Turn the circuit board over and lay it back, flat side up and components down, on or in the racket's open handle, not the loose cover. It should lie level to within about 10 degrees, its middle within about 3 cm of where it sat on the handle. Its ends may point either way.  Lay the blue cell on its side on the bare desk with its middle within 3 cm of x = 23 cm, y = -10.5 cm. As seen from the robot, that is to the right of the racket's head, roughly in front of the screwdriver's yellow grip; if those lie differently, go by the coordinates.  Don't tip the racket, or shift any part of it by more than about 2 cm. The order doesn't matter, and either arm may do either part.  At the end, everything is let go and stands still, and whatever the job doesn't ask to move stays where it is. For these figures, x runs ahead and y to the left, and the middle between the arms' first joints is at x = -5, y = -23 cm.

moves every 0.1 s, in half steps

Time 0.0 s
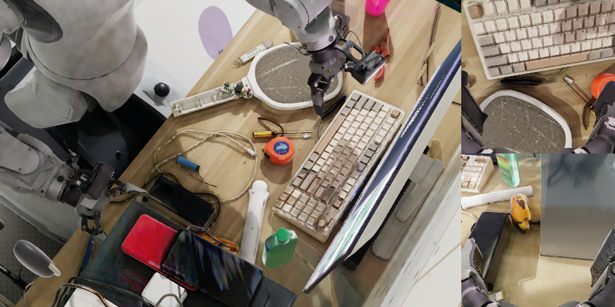C566 R455802350588523459458499409121e339740396 L562806421539583461432498427121e479765499

L484502495503516501500
L467506491507530501500
L452508488512544500489
L440510483513556499489
L440510483513558499486
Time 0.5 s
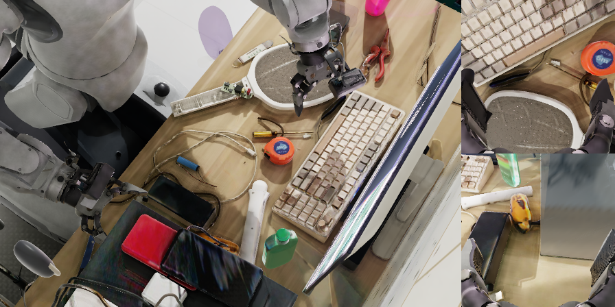C566 R455802350588523459458499409121e339740396 L550808418523587456410502457110e483763503

L439510482514558501491
L439510482514558501488e555478519
L440510483513558499491e561476518
L442512487515560498488
L441512485514560501492
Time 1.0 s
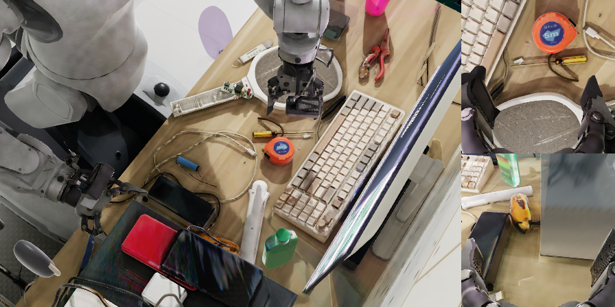C566 R455802350588523459458499409121e339740396 L533811412499592461401504512092e495759505

L442510482513558499488
L442510482513558499491e566470483
L439510482513560499488e572464477
L446510487514560497492
L443510484509558492488
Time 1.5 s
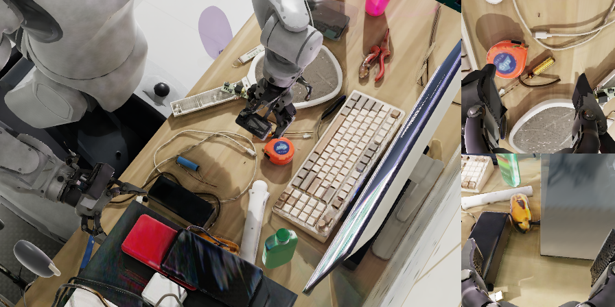C566 R455802350588523459458499409121e339740396 L516813408483596478422500562074e508753498

L441510481505558488492e538478469
L439510482502560487488e570448469
L444510486503562485492
L447512488504562482488
L445510485503562485491
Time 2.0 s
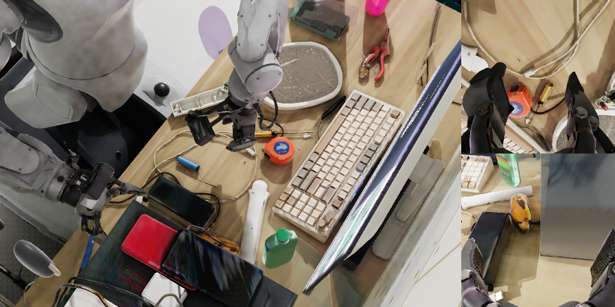C566 R455802350588523459458499409121e339740396 L499816403484598488466506594057e522740486

L445508485505562484488
L448510486504560482492
L447510484502560483488
L447510484503562485492e500426387
L449510483505562484488e484426383
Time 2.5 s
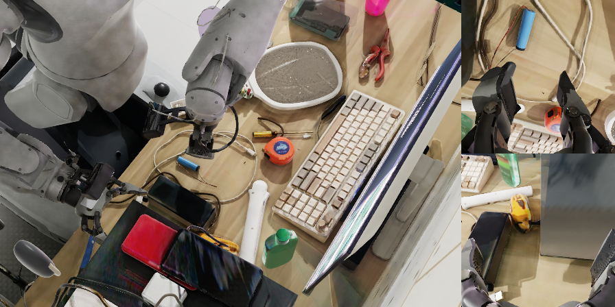C566 R455802350588523459458499409121e339740396 L482819399492600497521505598040e527723462

L452510484504560482492
L463508487501544486492
L474506492502530492500e472464442
L493504495500514496500e486472467
L505500497
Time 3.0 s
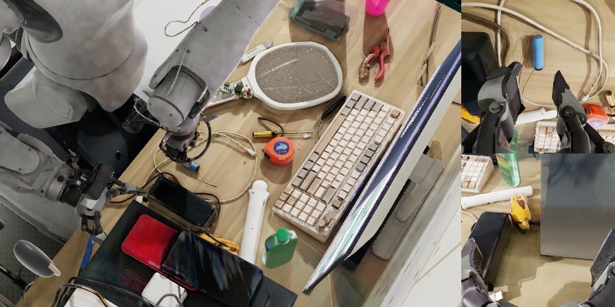C566 R455802350588523459458499409121e339740396 L474820396500600499549501587031e521715445

L505500502
hold
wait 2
L500522500
L498538501502502499500
L495538503e478496473
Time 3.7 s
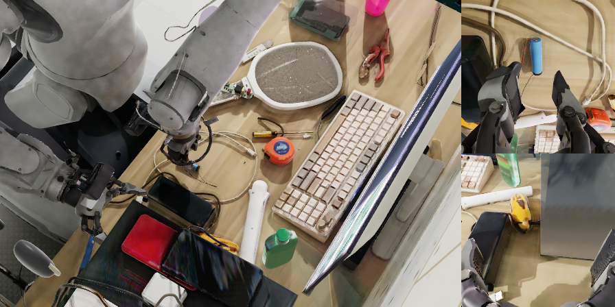C566 R455802350588523459458499409121e339740396 L474825396500600499549501587031e520716444

L496530500e479484471
L507526501
L505524502
L498520501e484488479
L497510502e483478475
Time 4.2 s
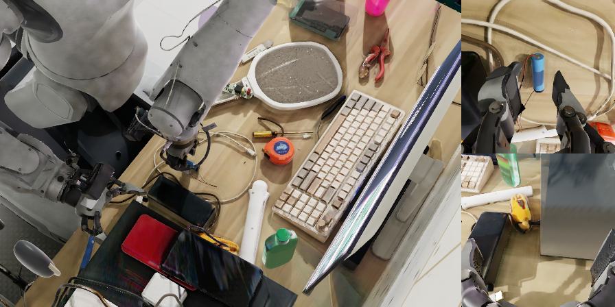C566 R455802350588523459458499409121e339740396 L473831396500600499549501587031e515714439

L506506499
L506510499
L502512499
L498514501e490498490
L496514500e489496488
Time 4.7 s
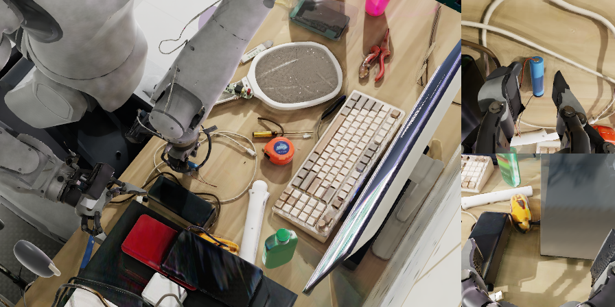C566 R455802350588523459458499409121e339740396 L474833396500600499550501587031e513713436

L503506501
L502502499
hold
hold
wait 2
L500500500501500502469
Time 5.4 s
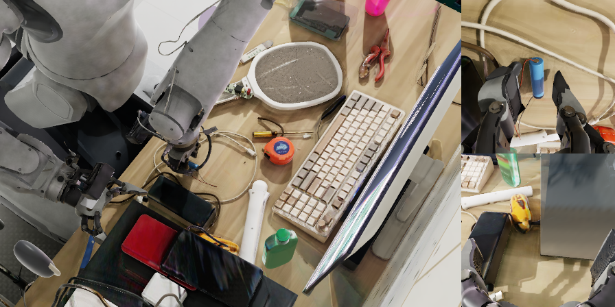C566 R455802350588523459458499409121e339740396 L474834396501600499550500587031e513713436

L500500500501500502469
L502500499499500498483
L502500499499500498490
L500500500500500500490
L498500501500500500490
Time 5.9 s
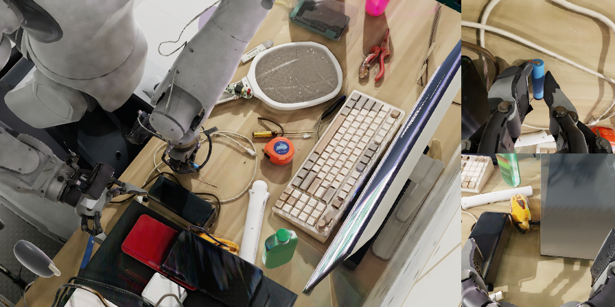C566 R455802350588523459458499409121e339740396 L474834396500600500550500587011e513712436

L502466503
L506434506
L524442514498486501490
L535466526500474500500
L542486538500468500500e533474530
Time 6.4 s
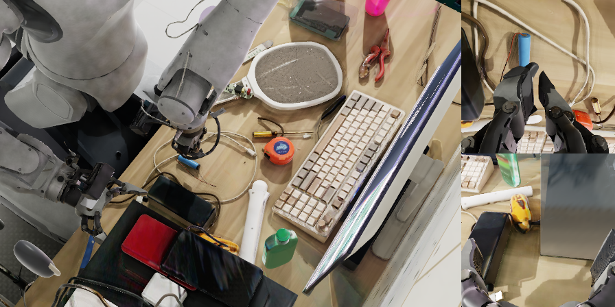C566 R455802350588523459458499409121e339740396 L479824400499600500537501593000e520706440

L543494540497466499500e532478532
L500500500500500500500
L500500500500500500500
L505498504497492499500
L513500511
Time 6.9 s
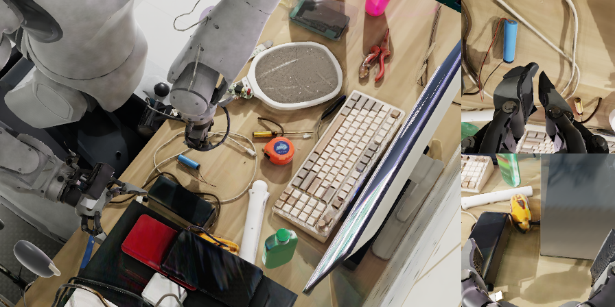C566 R455802350588523459458499409121e339740396 L483824403500600499528501596000e522704443

hold
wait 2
L483506487500516500528
L466512473502530499528
L460518470502534499522
L466520476500532500507
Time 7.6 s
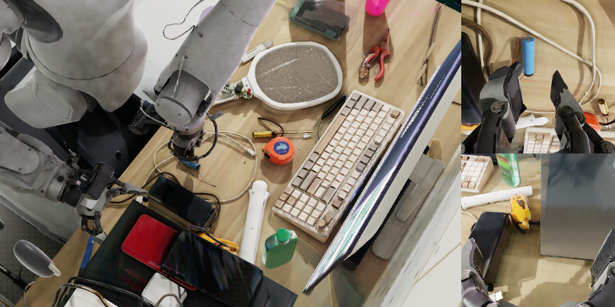C566 R455802350588523459458499409121e339740396 L476826398500600499547501588028e517705438

L481514488500520500500
L493520495502506499500
L496524498
L494524501
L496520500
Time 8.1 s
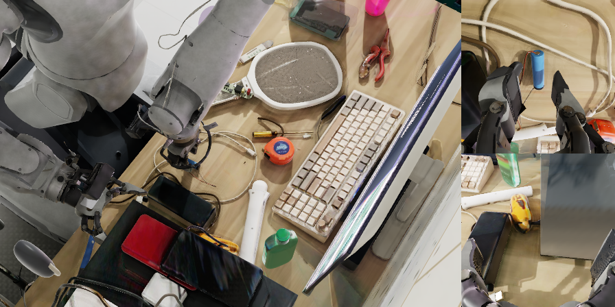C566 R455802350588523459458499409121e339740396 L474831397500600499552500585029e513709435

L497516499
L498514501
L498514501
L498512501
L498512501
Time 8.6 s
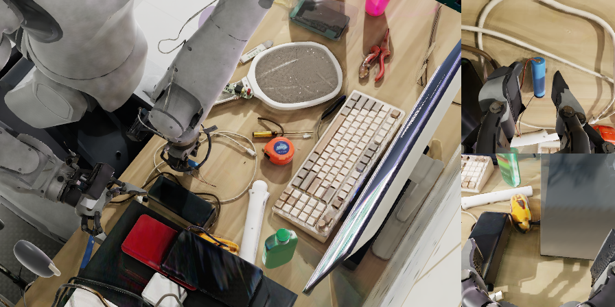C566 R455802350588523459458499409121e339740396 L474834397500600499552500585029e512711434

L498512501
L498506501
hold
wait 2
L500502500500500500494
L500502500500500500494
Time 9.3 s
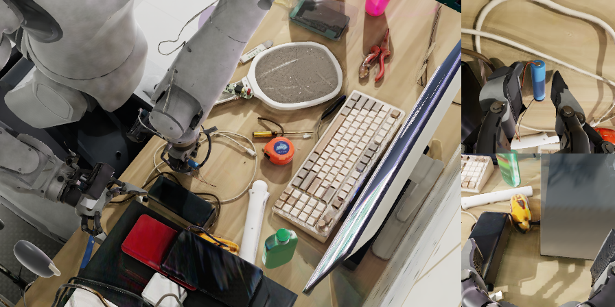C566 R455802350588523459458499409121e339740396 L474835397500600499552500585026e512712434

L500502500500500500488
L498502501500500500488
L498502501500500500488
L500502500500500500491
L500500500500500500493
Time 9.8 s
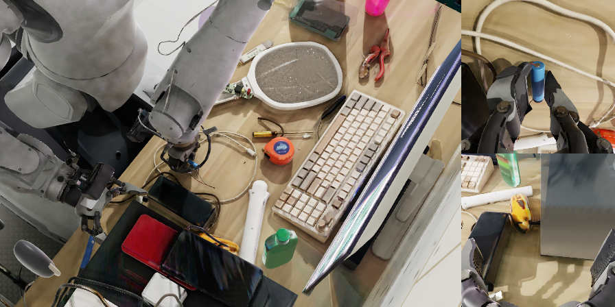C566 R455802350588523459458499409121e339740396 L474835397500600499552500585013e512712434

L500500500500500500495
L500492500500500500495
L500482500500500500504
L510462506500496500500
L518448511500492500500
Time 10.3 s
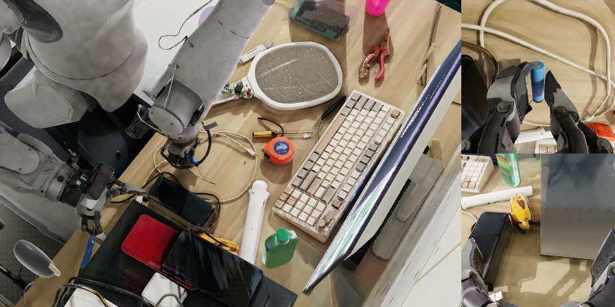C566 R455802350588523459458499409121e339740396 L474831398500600500551500586013e513709435

L534464524499478498500
L546484536499466498500
L552496547500462500500
L552496544500462500500
L552498547501462502500
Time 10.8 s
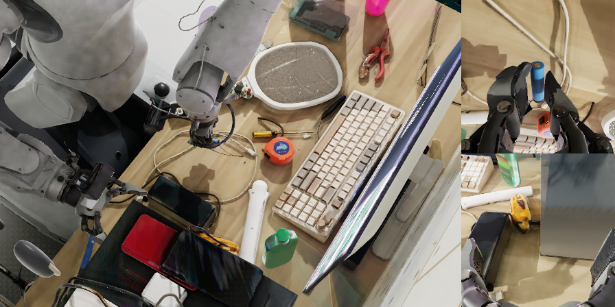C566 R455802350588523459458499409121e339740396 L486827407500600499521501598013e525705447

L552498547500462500500
L554498547502462499500
L553498548502462499500
L552500544500462500500
L544500542500466500500
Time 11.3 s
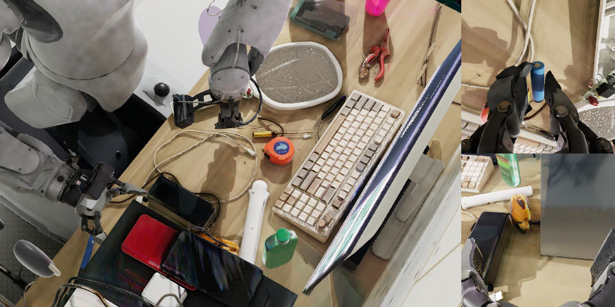C566 R455802350588523459458499409121e339740396 L500827419500600499486501599013e533704460

L532500528502478499500
L518512520502488499500
L514520513500490500500e504520519
L512524514500492500500e504522519
L509518508500494500500
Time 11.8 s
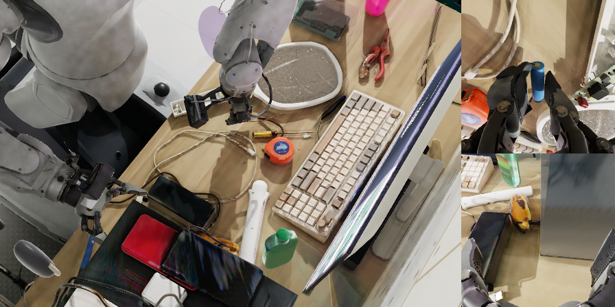C566 R455802350588523459458499409121e339740396 L504830423500600499475501597013e534707466

L507512505
L505512504
L502514503
L501514502
L500512500
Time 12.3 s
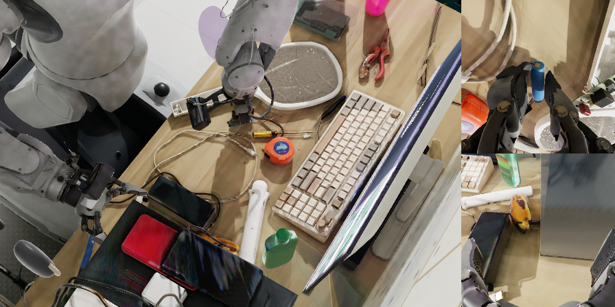C566 R455802350588523459458499409121e339740396 L505833423500600499474501597013e534709466

L500510500
L498508501
L500506500500498500514
L500502500500498500514
L500500500500500500510
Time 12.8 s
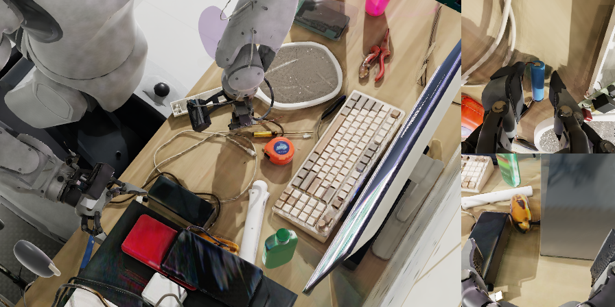C566 R455802350588523459458499409121e339740396 L505835423500600499474501596024e534710466

hold
hold
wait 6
L500484500
L499466498
L503446498
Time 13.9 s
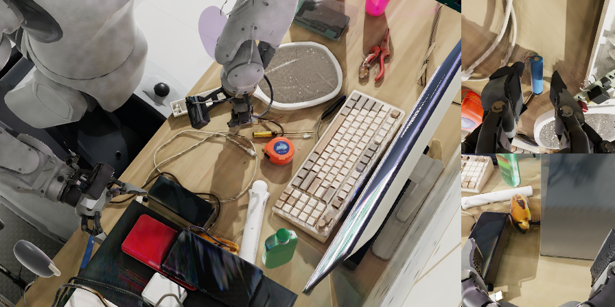C566 R455802350588523459458499409121e339740396 L505830423500600500474500597025e535707467

L504434500
L505446513499516498500
L505462525499534498500
L503480542502544499500
L504492551500550500500e509482532
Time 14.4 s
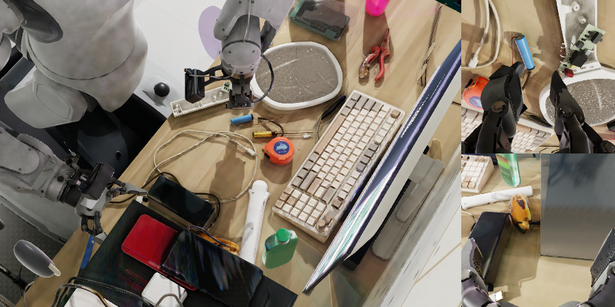C566 R455802350588523459458499409121e339740396 L505820429501600499501501600025e537697471

L502498556501554502506e508486535
L501500559503552501506
L503498542502538499505
L502498531500524500500
L503498514500512500500
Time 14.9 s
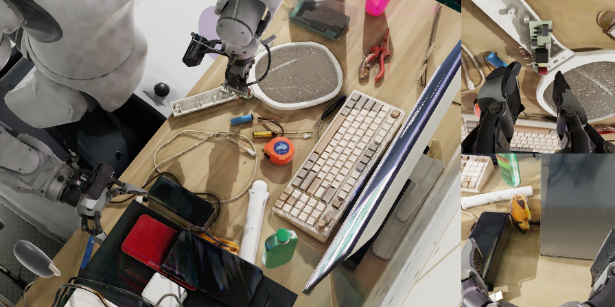C566 R455802350588523459458499409121e339740396 L505820440500600499536501593032e538693475

L501500506
hold
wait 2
L503514501
L501526502
L498530504
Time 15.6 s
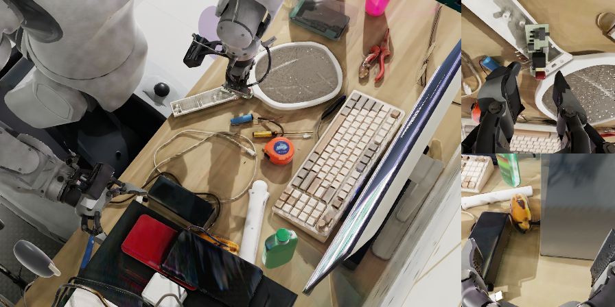C566 R455802350588523459458499409121e339740396 L505823440500600500537500593032e538695475

L499524503
L501518502
L499514503
L498514501
L500514500
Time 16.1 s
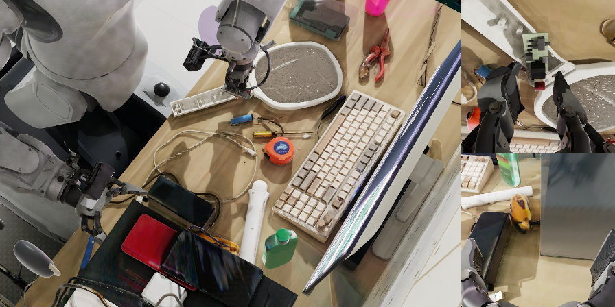C566 R455802350588523459458499409121e339740396 L505827441500600500537500593032e537698473

L500512500
L501512502
L500510500
L498506501
hold
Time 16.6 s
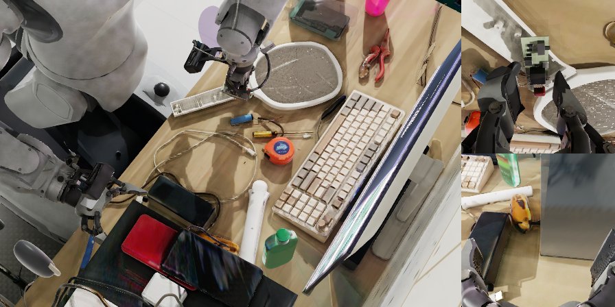C566 R455802350588523459458499409121e339740396 L505829441500600500537500593032e537700473

hold
hold
L500502500500498500468
L500500500499498498468
L502500499499500498481
L498500501500500500486
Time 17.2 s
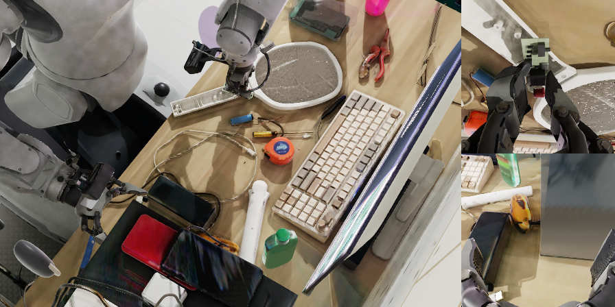C566 R455802350588523459458499409121e339740396 L505830441501600499536500593014e537700473

L498500501501500502486
L498500501501500502486
hold
hold
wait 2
L495498496
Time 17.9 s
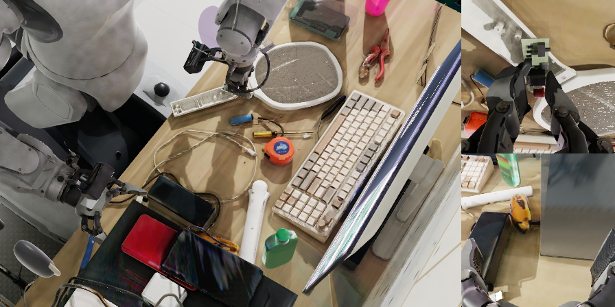C566 R455802350588523459458499409121e339740396 L505830441500600500536500593014e537700473

L490498494
L483498491
L480498493
L485498495
L492482498
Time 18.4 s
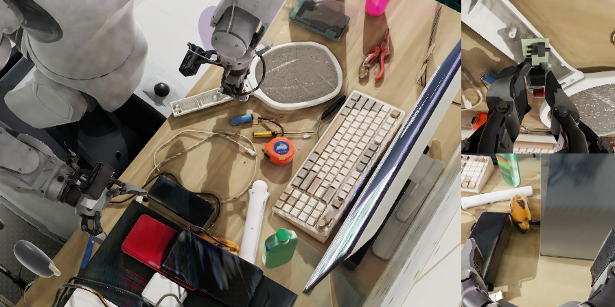C566 R455802350588523459458499409121e339740396 L503829439500600500536500593014e537701471

L494468501
L499476498
L501492497
hold
hold
R504502516500494500500 L497492499494486506490
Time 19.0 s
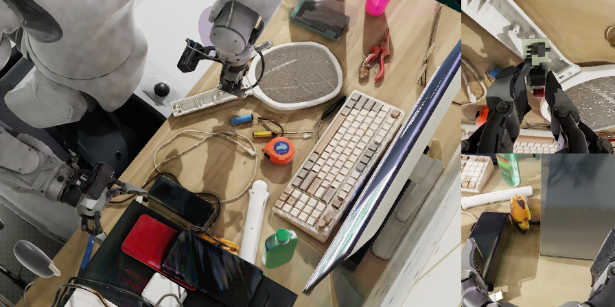C566 R455802350589523460459499409121e339740396 L502825439499600499535501594014e537698474

R511502531499488498500 L496486498489472513490
R514504549499480498500 L499478494487456521490
R518506561501474497500 L498472492484446528490
R520506564501474497495 L500472491484444528490
R519506563499474498495 L497474495487444530490
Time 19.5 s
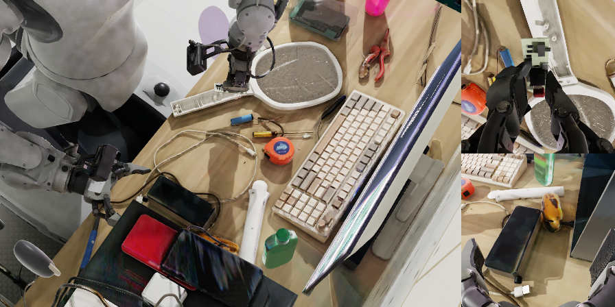C566 R459803364595521477477500403118e339740392 L501819437481597482490516598014e539697493

R521504562499474498495 L496474493489446534490
R521504562499474498500 L496476493491448537490e486514581
R523504561500474496500 L500478491494448538490e482518574
R525504560500472496500 L501480493495448540490
R526502559499472498495 L499482494499450542490
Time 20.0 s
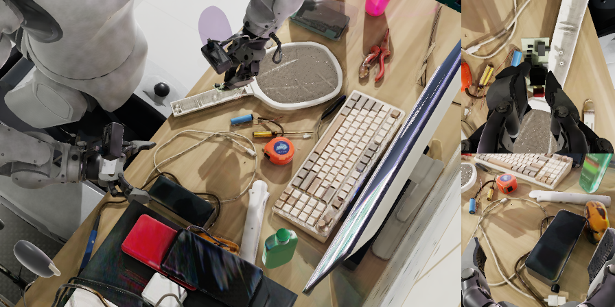C566 R465804381598519501501500400114e341743386 L500812434461584462441509580014e535700510

R528498558499474498495 L502484495501452543490
R529498555500474496500 L501482493502456545490
R530498549502474495500 L500484496503456546490
R530498545502474495500 L500486496504460548490
R532496544501474493500 L498488497508464551490
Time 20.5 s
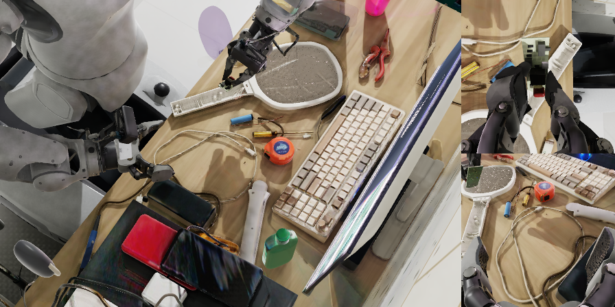C566 R472803395596514525525501403111e346749381 L499807432446565446418473551014e533703515

R532496544501474493495 L502488495509466552490
R534494543503476494495 L501488493509466552490
R535492542503476494495 L500492496513470555490e499532489
R538492543501474493500 L496492498514476557490e500534479
R540492542501474493500 L500496496515478556490
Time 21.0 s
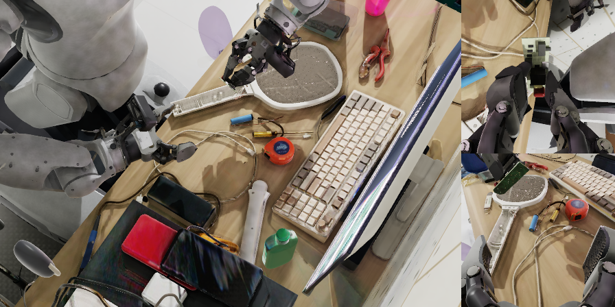C566 R479802406589509545545501411105e355755376 L498803431435541436431433527014e533709513

R542492541503476494500 L497496495516480557490
R542492541503476494500 L496498498521482553490
R525494523500486496500 L497502502510496534490e407620603
R525492523500486496500 L503490498506492547490e399630585
R531494538502478495495 L514484504514486566490e422610540
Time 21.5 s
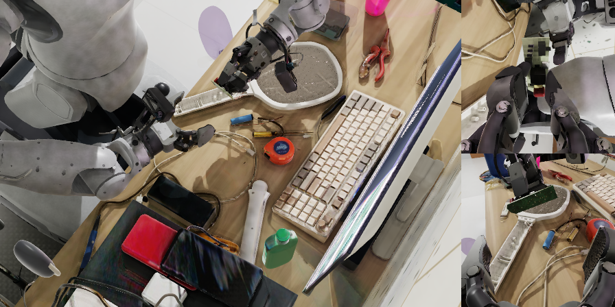C566 R487800416578504563563501422104e366762374 L495802427429522433462408510014e526725516

R540490542502476492495 L516484512519484579490e440590509
R534492531503482494500 L508486509514488570490e458568494
R524494521502488496500 L503488505510490554490e469550490
R512498509499494498500 L501498502504494523490
R505498504
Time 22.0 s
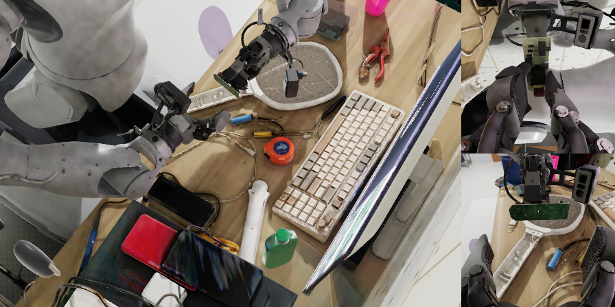C566 R493799422570500572572499430100e376766372 L497800429429501429499400500014e518737516

hold
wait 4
R515498514504500495500
R525496525507500492500
R525496525505500493500
R517498513
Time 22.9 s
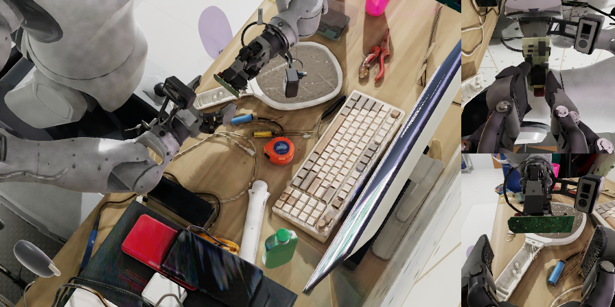C566 R497798426569495572572498430100e381768375 L497800429430500429500400500014e518737516

R513498511
R515500510
R514500513e516502496
R512500509e515502494
R507502508
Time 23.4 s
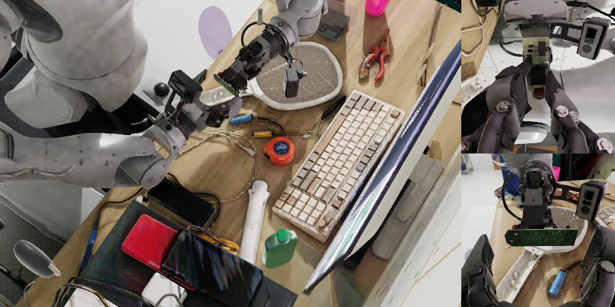C566 R500797429569495572572498430100e383769375 L497800429429500429500400500014e518737516

R510502506
R511500507
R508500507
R504502502502500499494
R503502501502500499494
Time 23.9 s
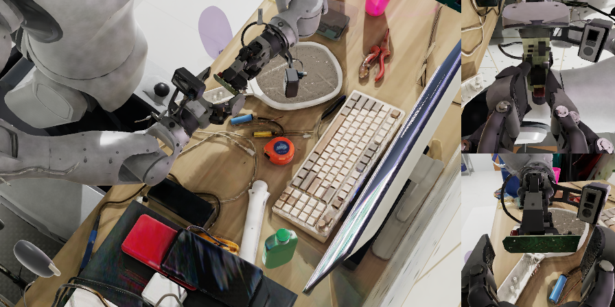C566 R501797431569494572572498431097e385769376 L497800429430500429500400500014e518737516

R502502499500500500487
R502502499500500500487
R501502497500500500487
R501502497500500500487
R499500498500500500487
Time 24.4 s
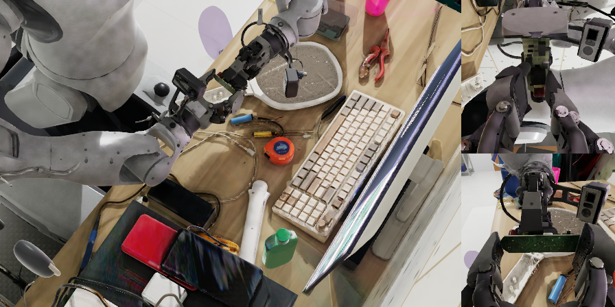C566 R502798431569494572572498431080e385769376 L497800429429500429500400500014e518737516

R499500498500500500487
R500500500500500500494
R500500500500500500494
R499500498500500500494
R499500498500500500504
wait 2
L500500500500500500519
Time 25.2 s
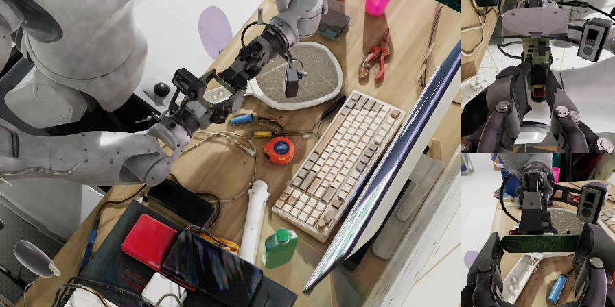C566 R502798431569494572572498431080e385769376 L497800429429500429500400500014e518737516

L500500500500500500519
L500500500500500500514
hold
hold
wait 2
L516500516
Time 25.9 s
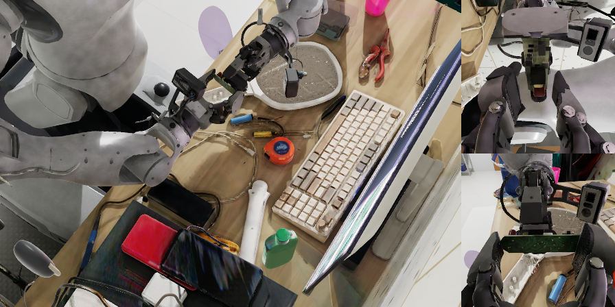C566 R502798430569494572572498431080e385769376 L497799429429500429500400500030e518737517

L532500532
R502506499491498508500 L569496525502484499516
R502512496481494515500 L595490510502470499516
R503510494471492521500 L607486490502458499531e483498530
R503514494464490525500 L608482471500450500523e478502533
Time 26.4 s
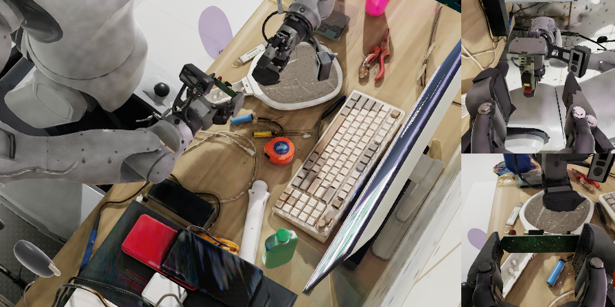C566 R502802430565517575576497435080e385769374 L518797430449501414500400499059e517735521

R504508495464490525500 L605478466497448499535
R506508494464490525500e526498474 L603478467500450500525
R508504498465490524500e542498469 L603478467500450500536
R506510499462488526500 L600478466500450500524e482506517
R505510502464488525500 L573484475500464500522e479512512
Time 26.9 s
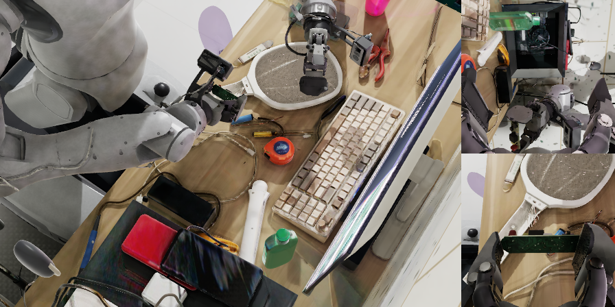C566 R501807428547558567583498444080e393769371 L546792421493501400500400499111e514735526

R509502508465488524500 L548486484497476499512
R508506509464488525500e581496493 L520494491500490500506
R510504513465488524500e590490493 L502498496
R508516509468504525500
R509518516476522523500 Le490510503
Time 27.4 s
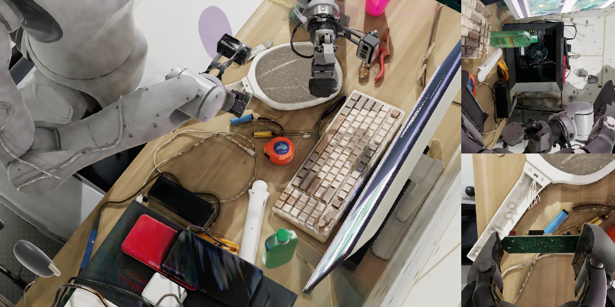C566 R502812429528585545583502445080e411768373 L551791420500500400499400500119e513736526

R500520525482530524500 Le488510502
R498522529483534526500e538498543
R497524536484536525500e543494543
R499524531481534523500
R496524537482534524500
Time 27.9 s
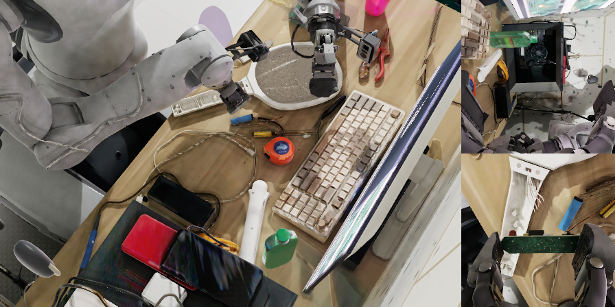C566 R501819434518596521558507419080e421767384 L551791420500500400499400500119e511737526

R496522541483534526500
R499522535479532524500 Le488510502
R511524512471530519500 Le488512502
R504518519482524517500
R505508513488514511500
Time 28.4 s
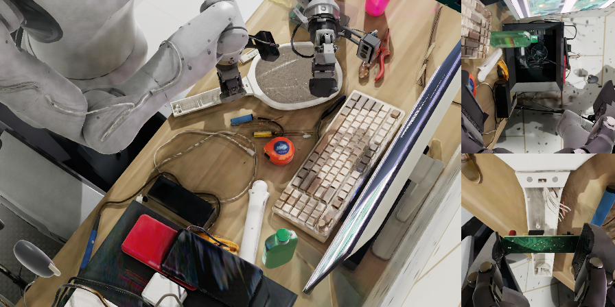C566 R499825442501600504532504405080e441757385 L551791420500500400499400500119e510738527

R504504507493506504500
hold
hold
hold
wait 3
R501512497
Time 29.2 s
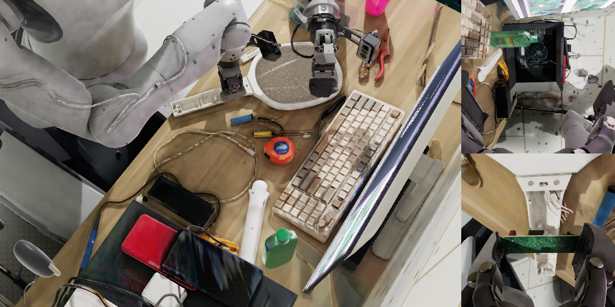C566 R500825443500600502531502405080e444755387 L551791420500501400499400499119e510738527

R502522495
R500524496
R499518498e516488491
R497514502e518484487
R504512491
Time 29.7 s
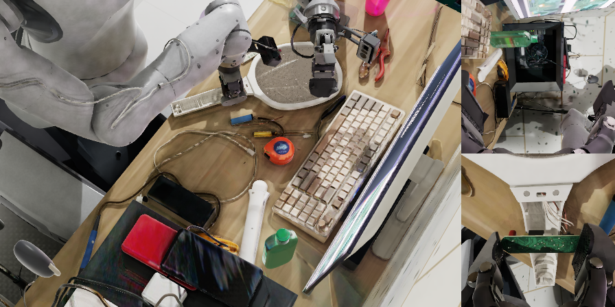C566 R500830442500600503530502405080e445753386 L551791420500501400499400499119e510738527

R500510496
R498512501
R498514504e511490499
R495512503e513488495
R502504495
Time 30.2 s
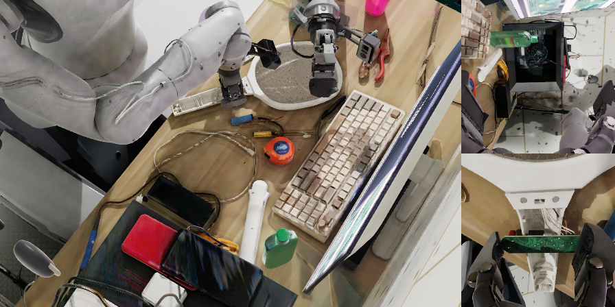C566 R500832442500600502531502405080e447752386 L551791420500501400499400499119e510738527

hold
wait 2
R499500503
hold
R499500503500500500515
R499500503500500500515
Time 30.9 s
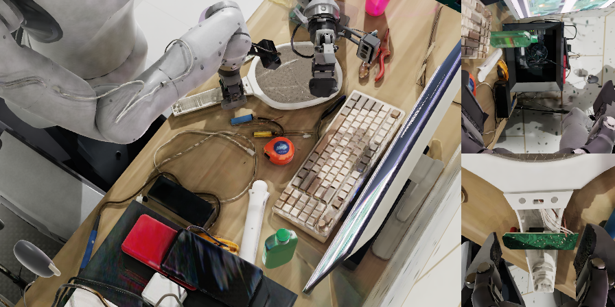C566 R500833442500600502530502405088e447752386 L551791420500501400499400499119e510738527

R499500503500498500511
hold
hold
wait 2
R500476500
R500452500
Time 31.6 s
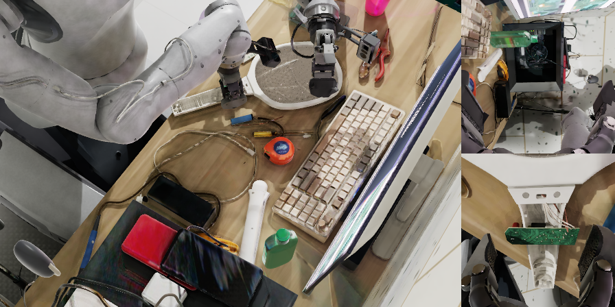C566 R500830443500600502531502405094e448751385 L551791420500501400499400499119e510738527

R503432501500500500523e530466467
R503426498500500500523e537456463
R508454491498498497514
R505486493
R497500495
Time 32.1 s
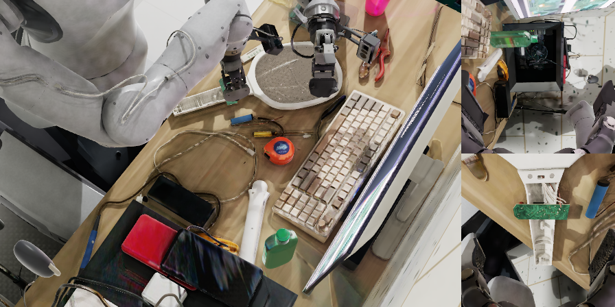C566 R500819443500600502531502405117e453745380 L551791420500501400499400499119e510738527

hold
hold
hold
hold
hold
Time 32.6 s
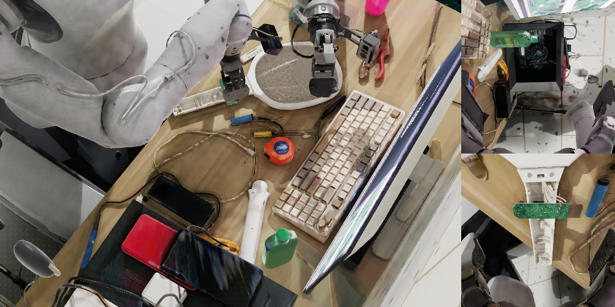C566 R500819442500600502531502405117e453745380 L551791420500501400499400499119e510738527

hold
hold
hold
hold
hold
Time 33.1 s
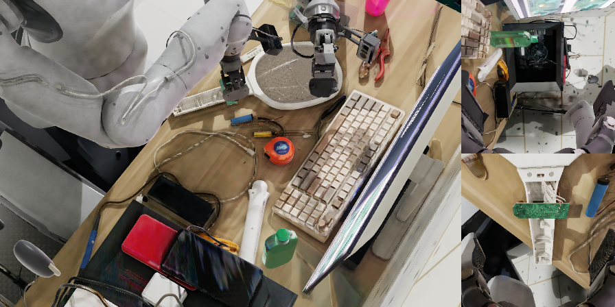C566 R500819442500600502531502405117e453745380 L551791420500501400499400499119e510738527

hold
hold
hold
hold
hold
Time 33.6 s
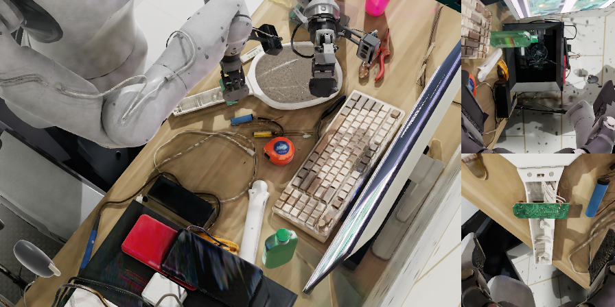C566 R500819442500600502531502405117e453745380 L551791420500501400499400499119e510738527

done
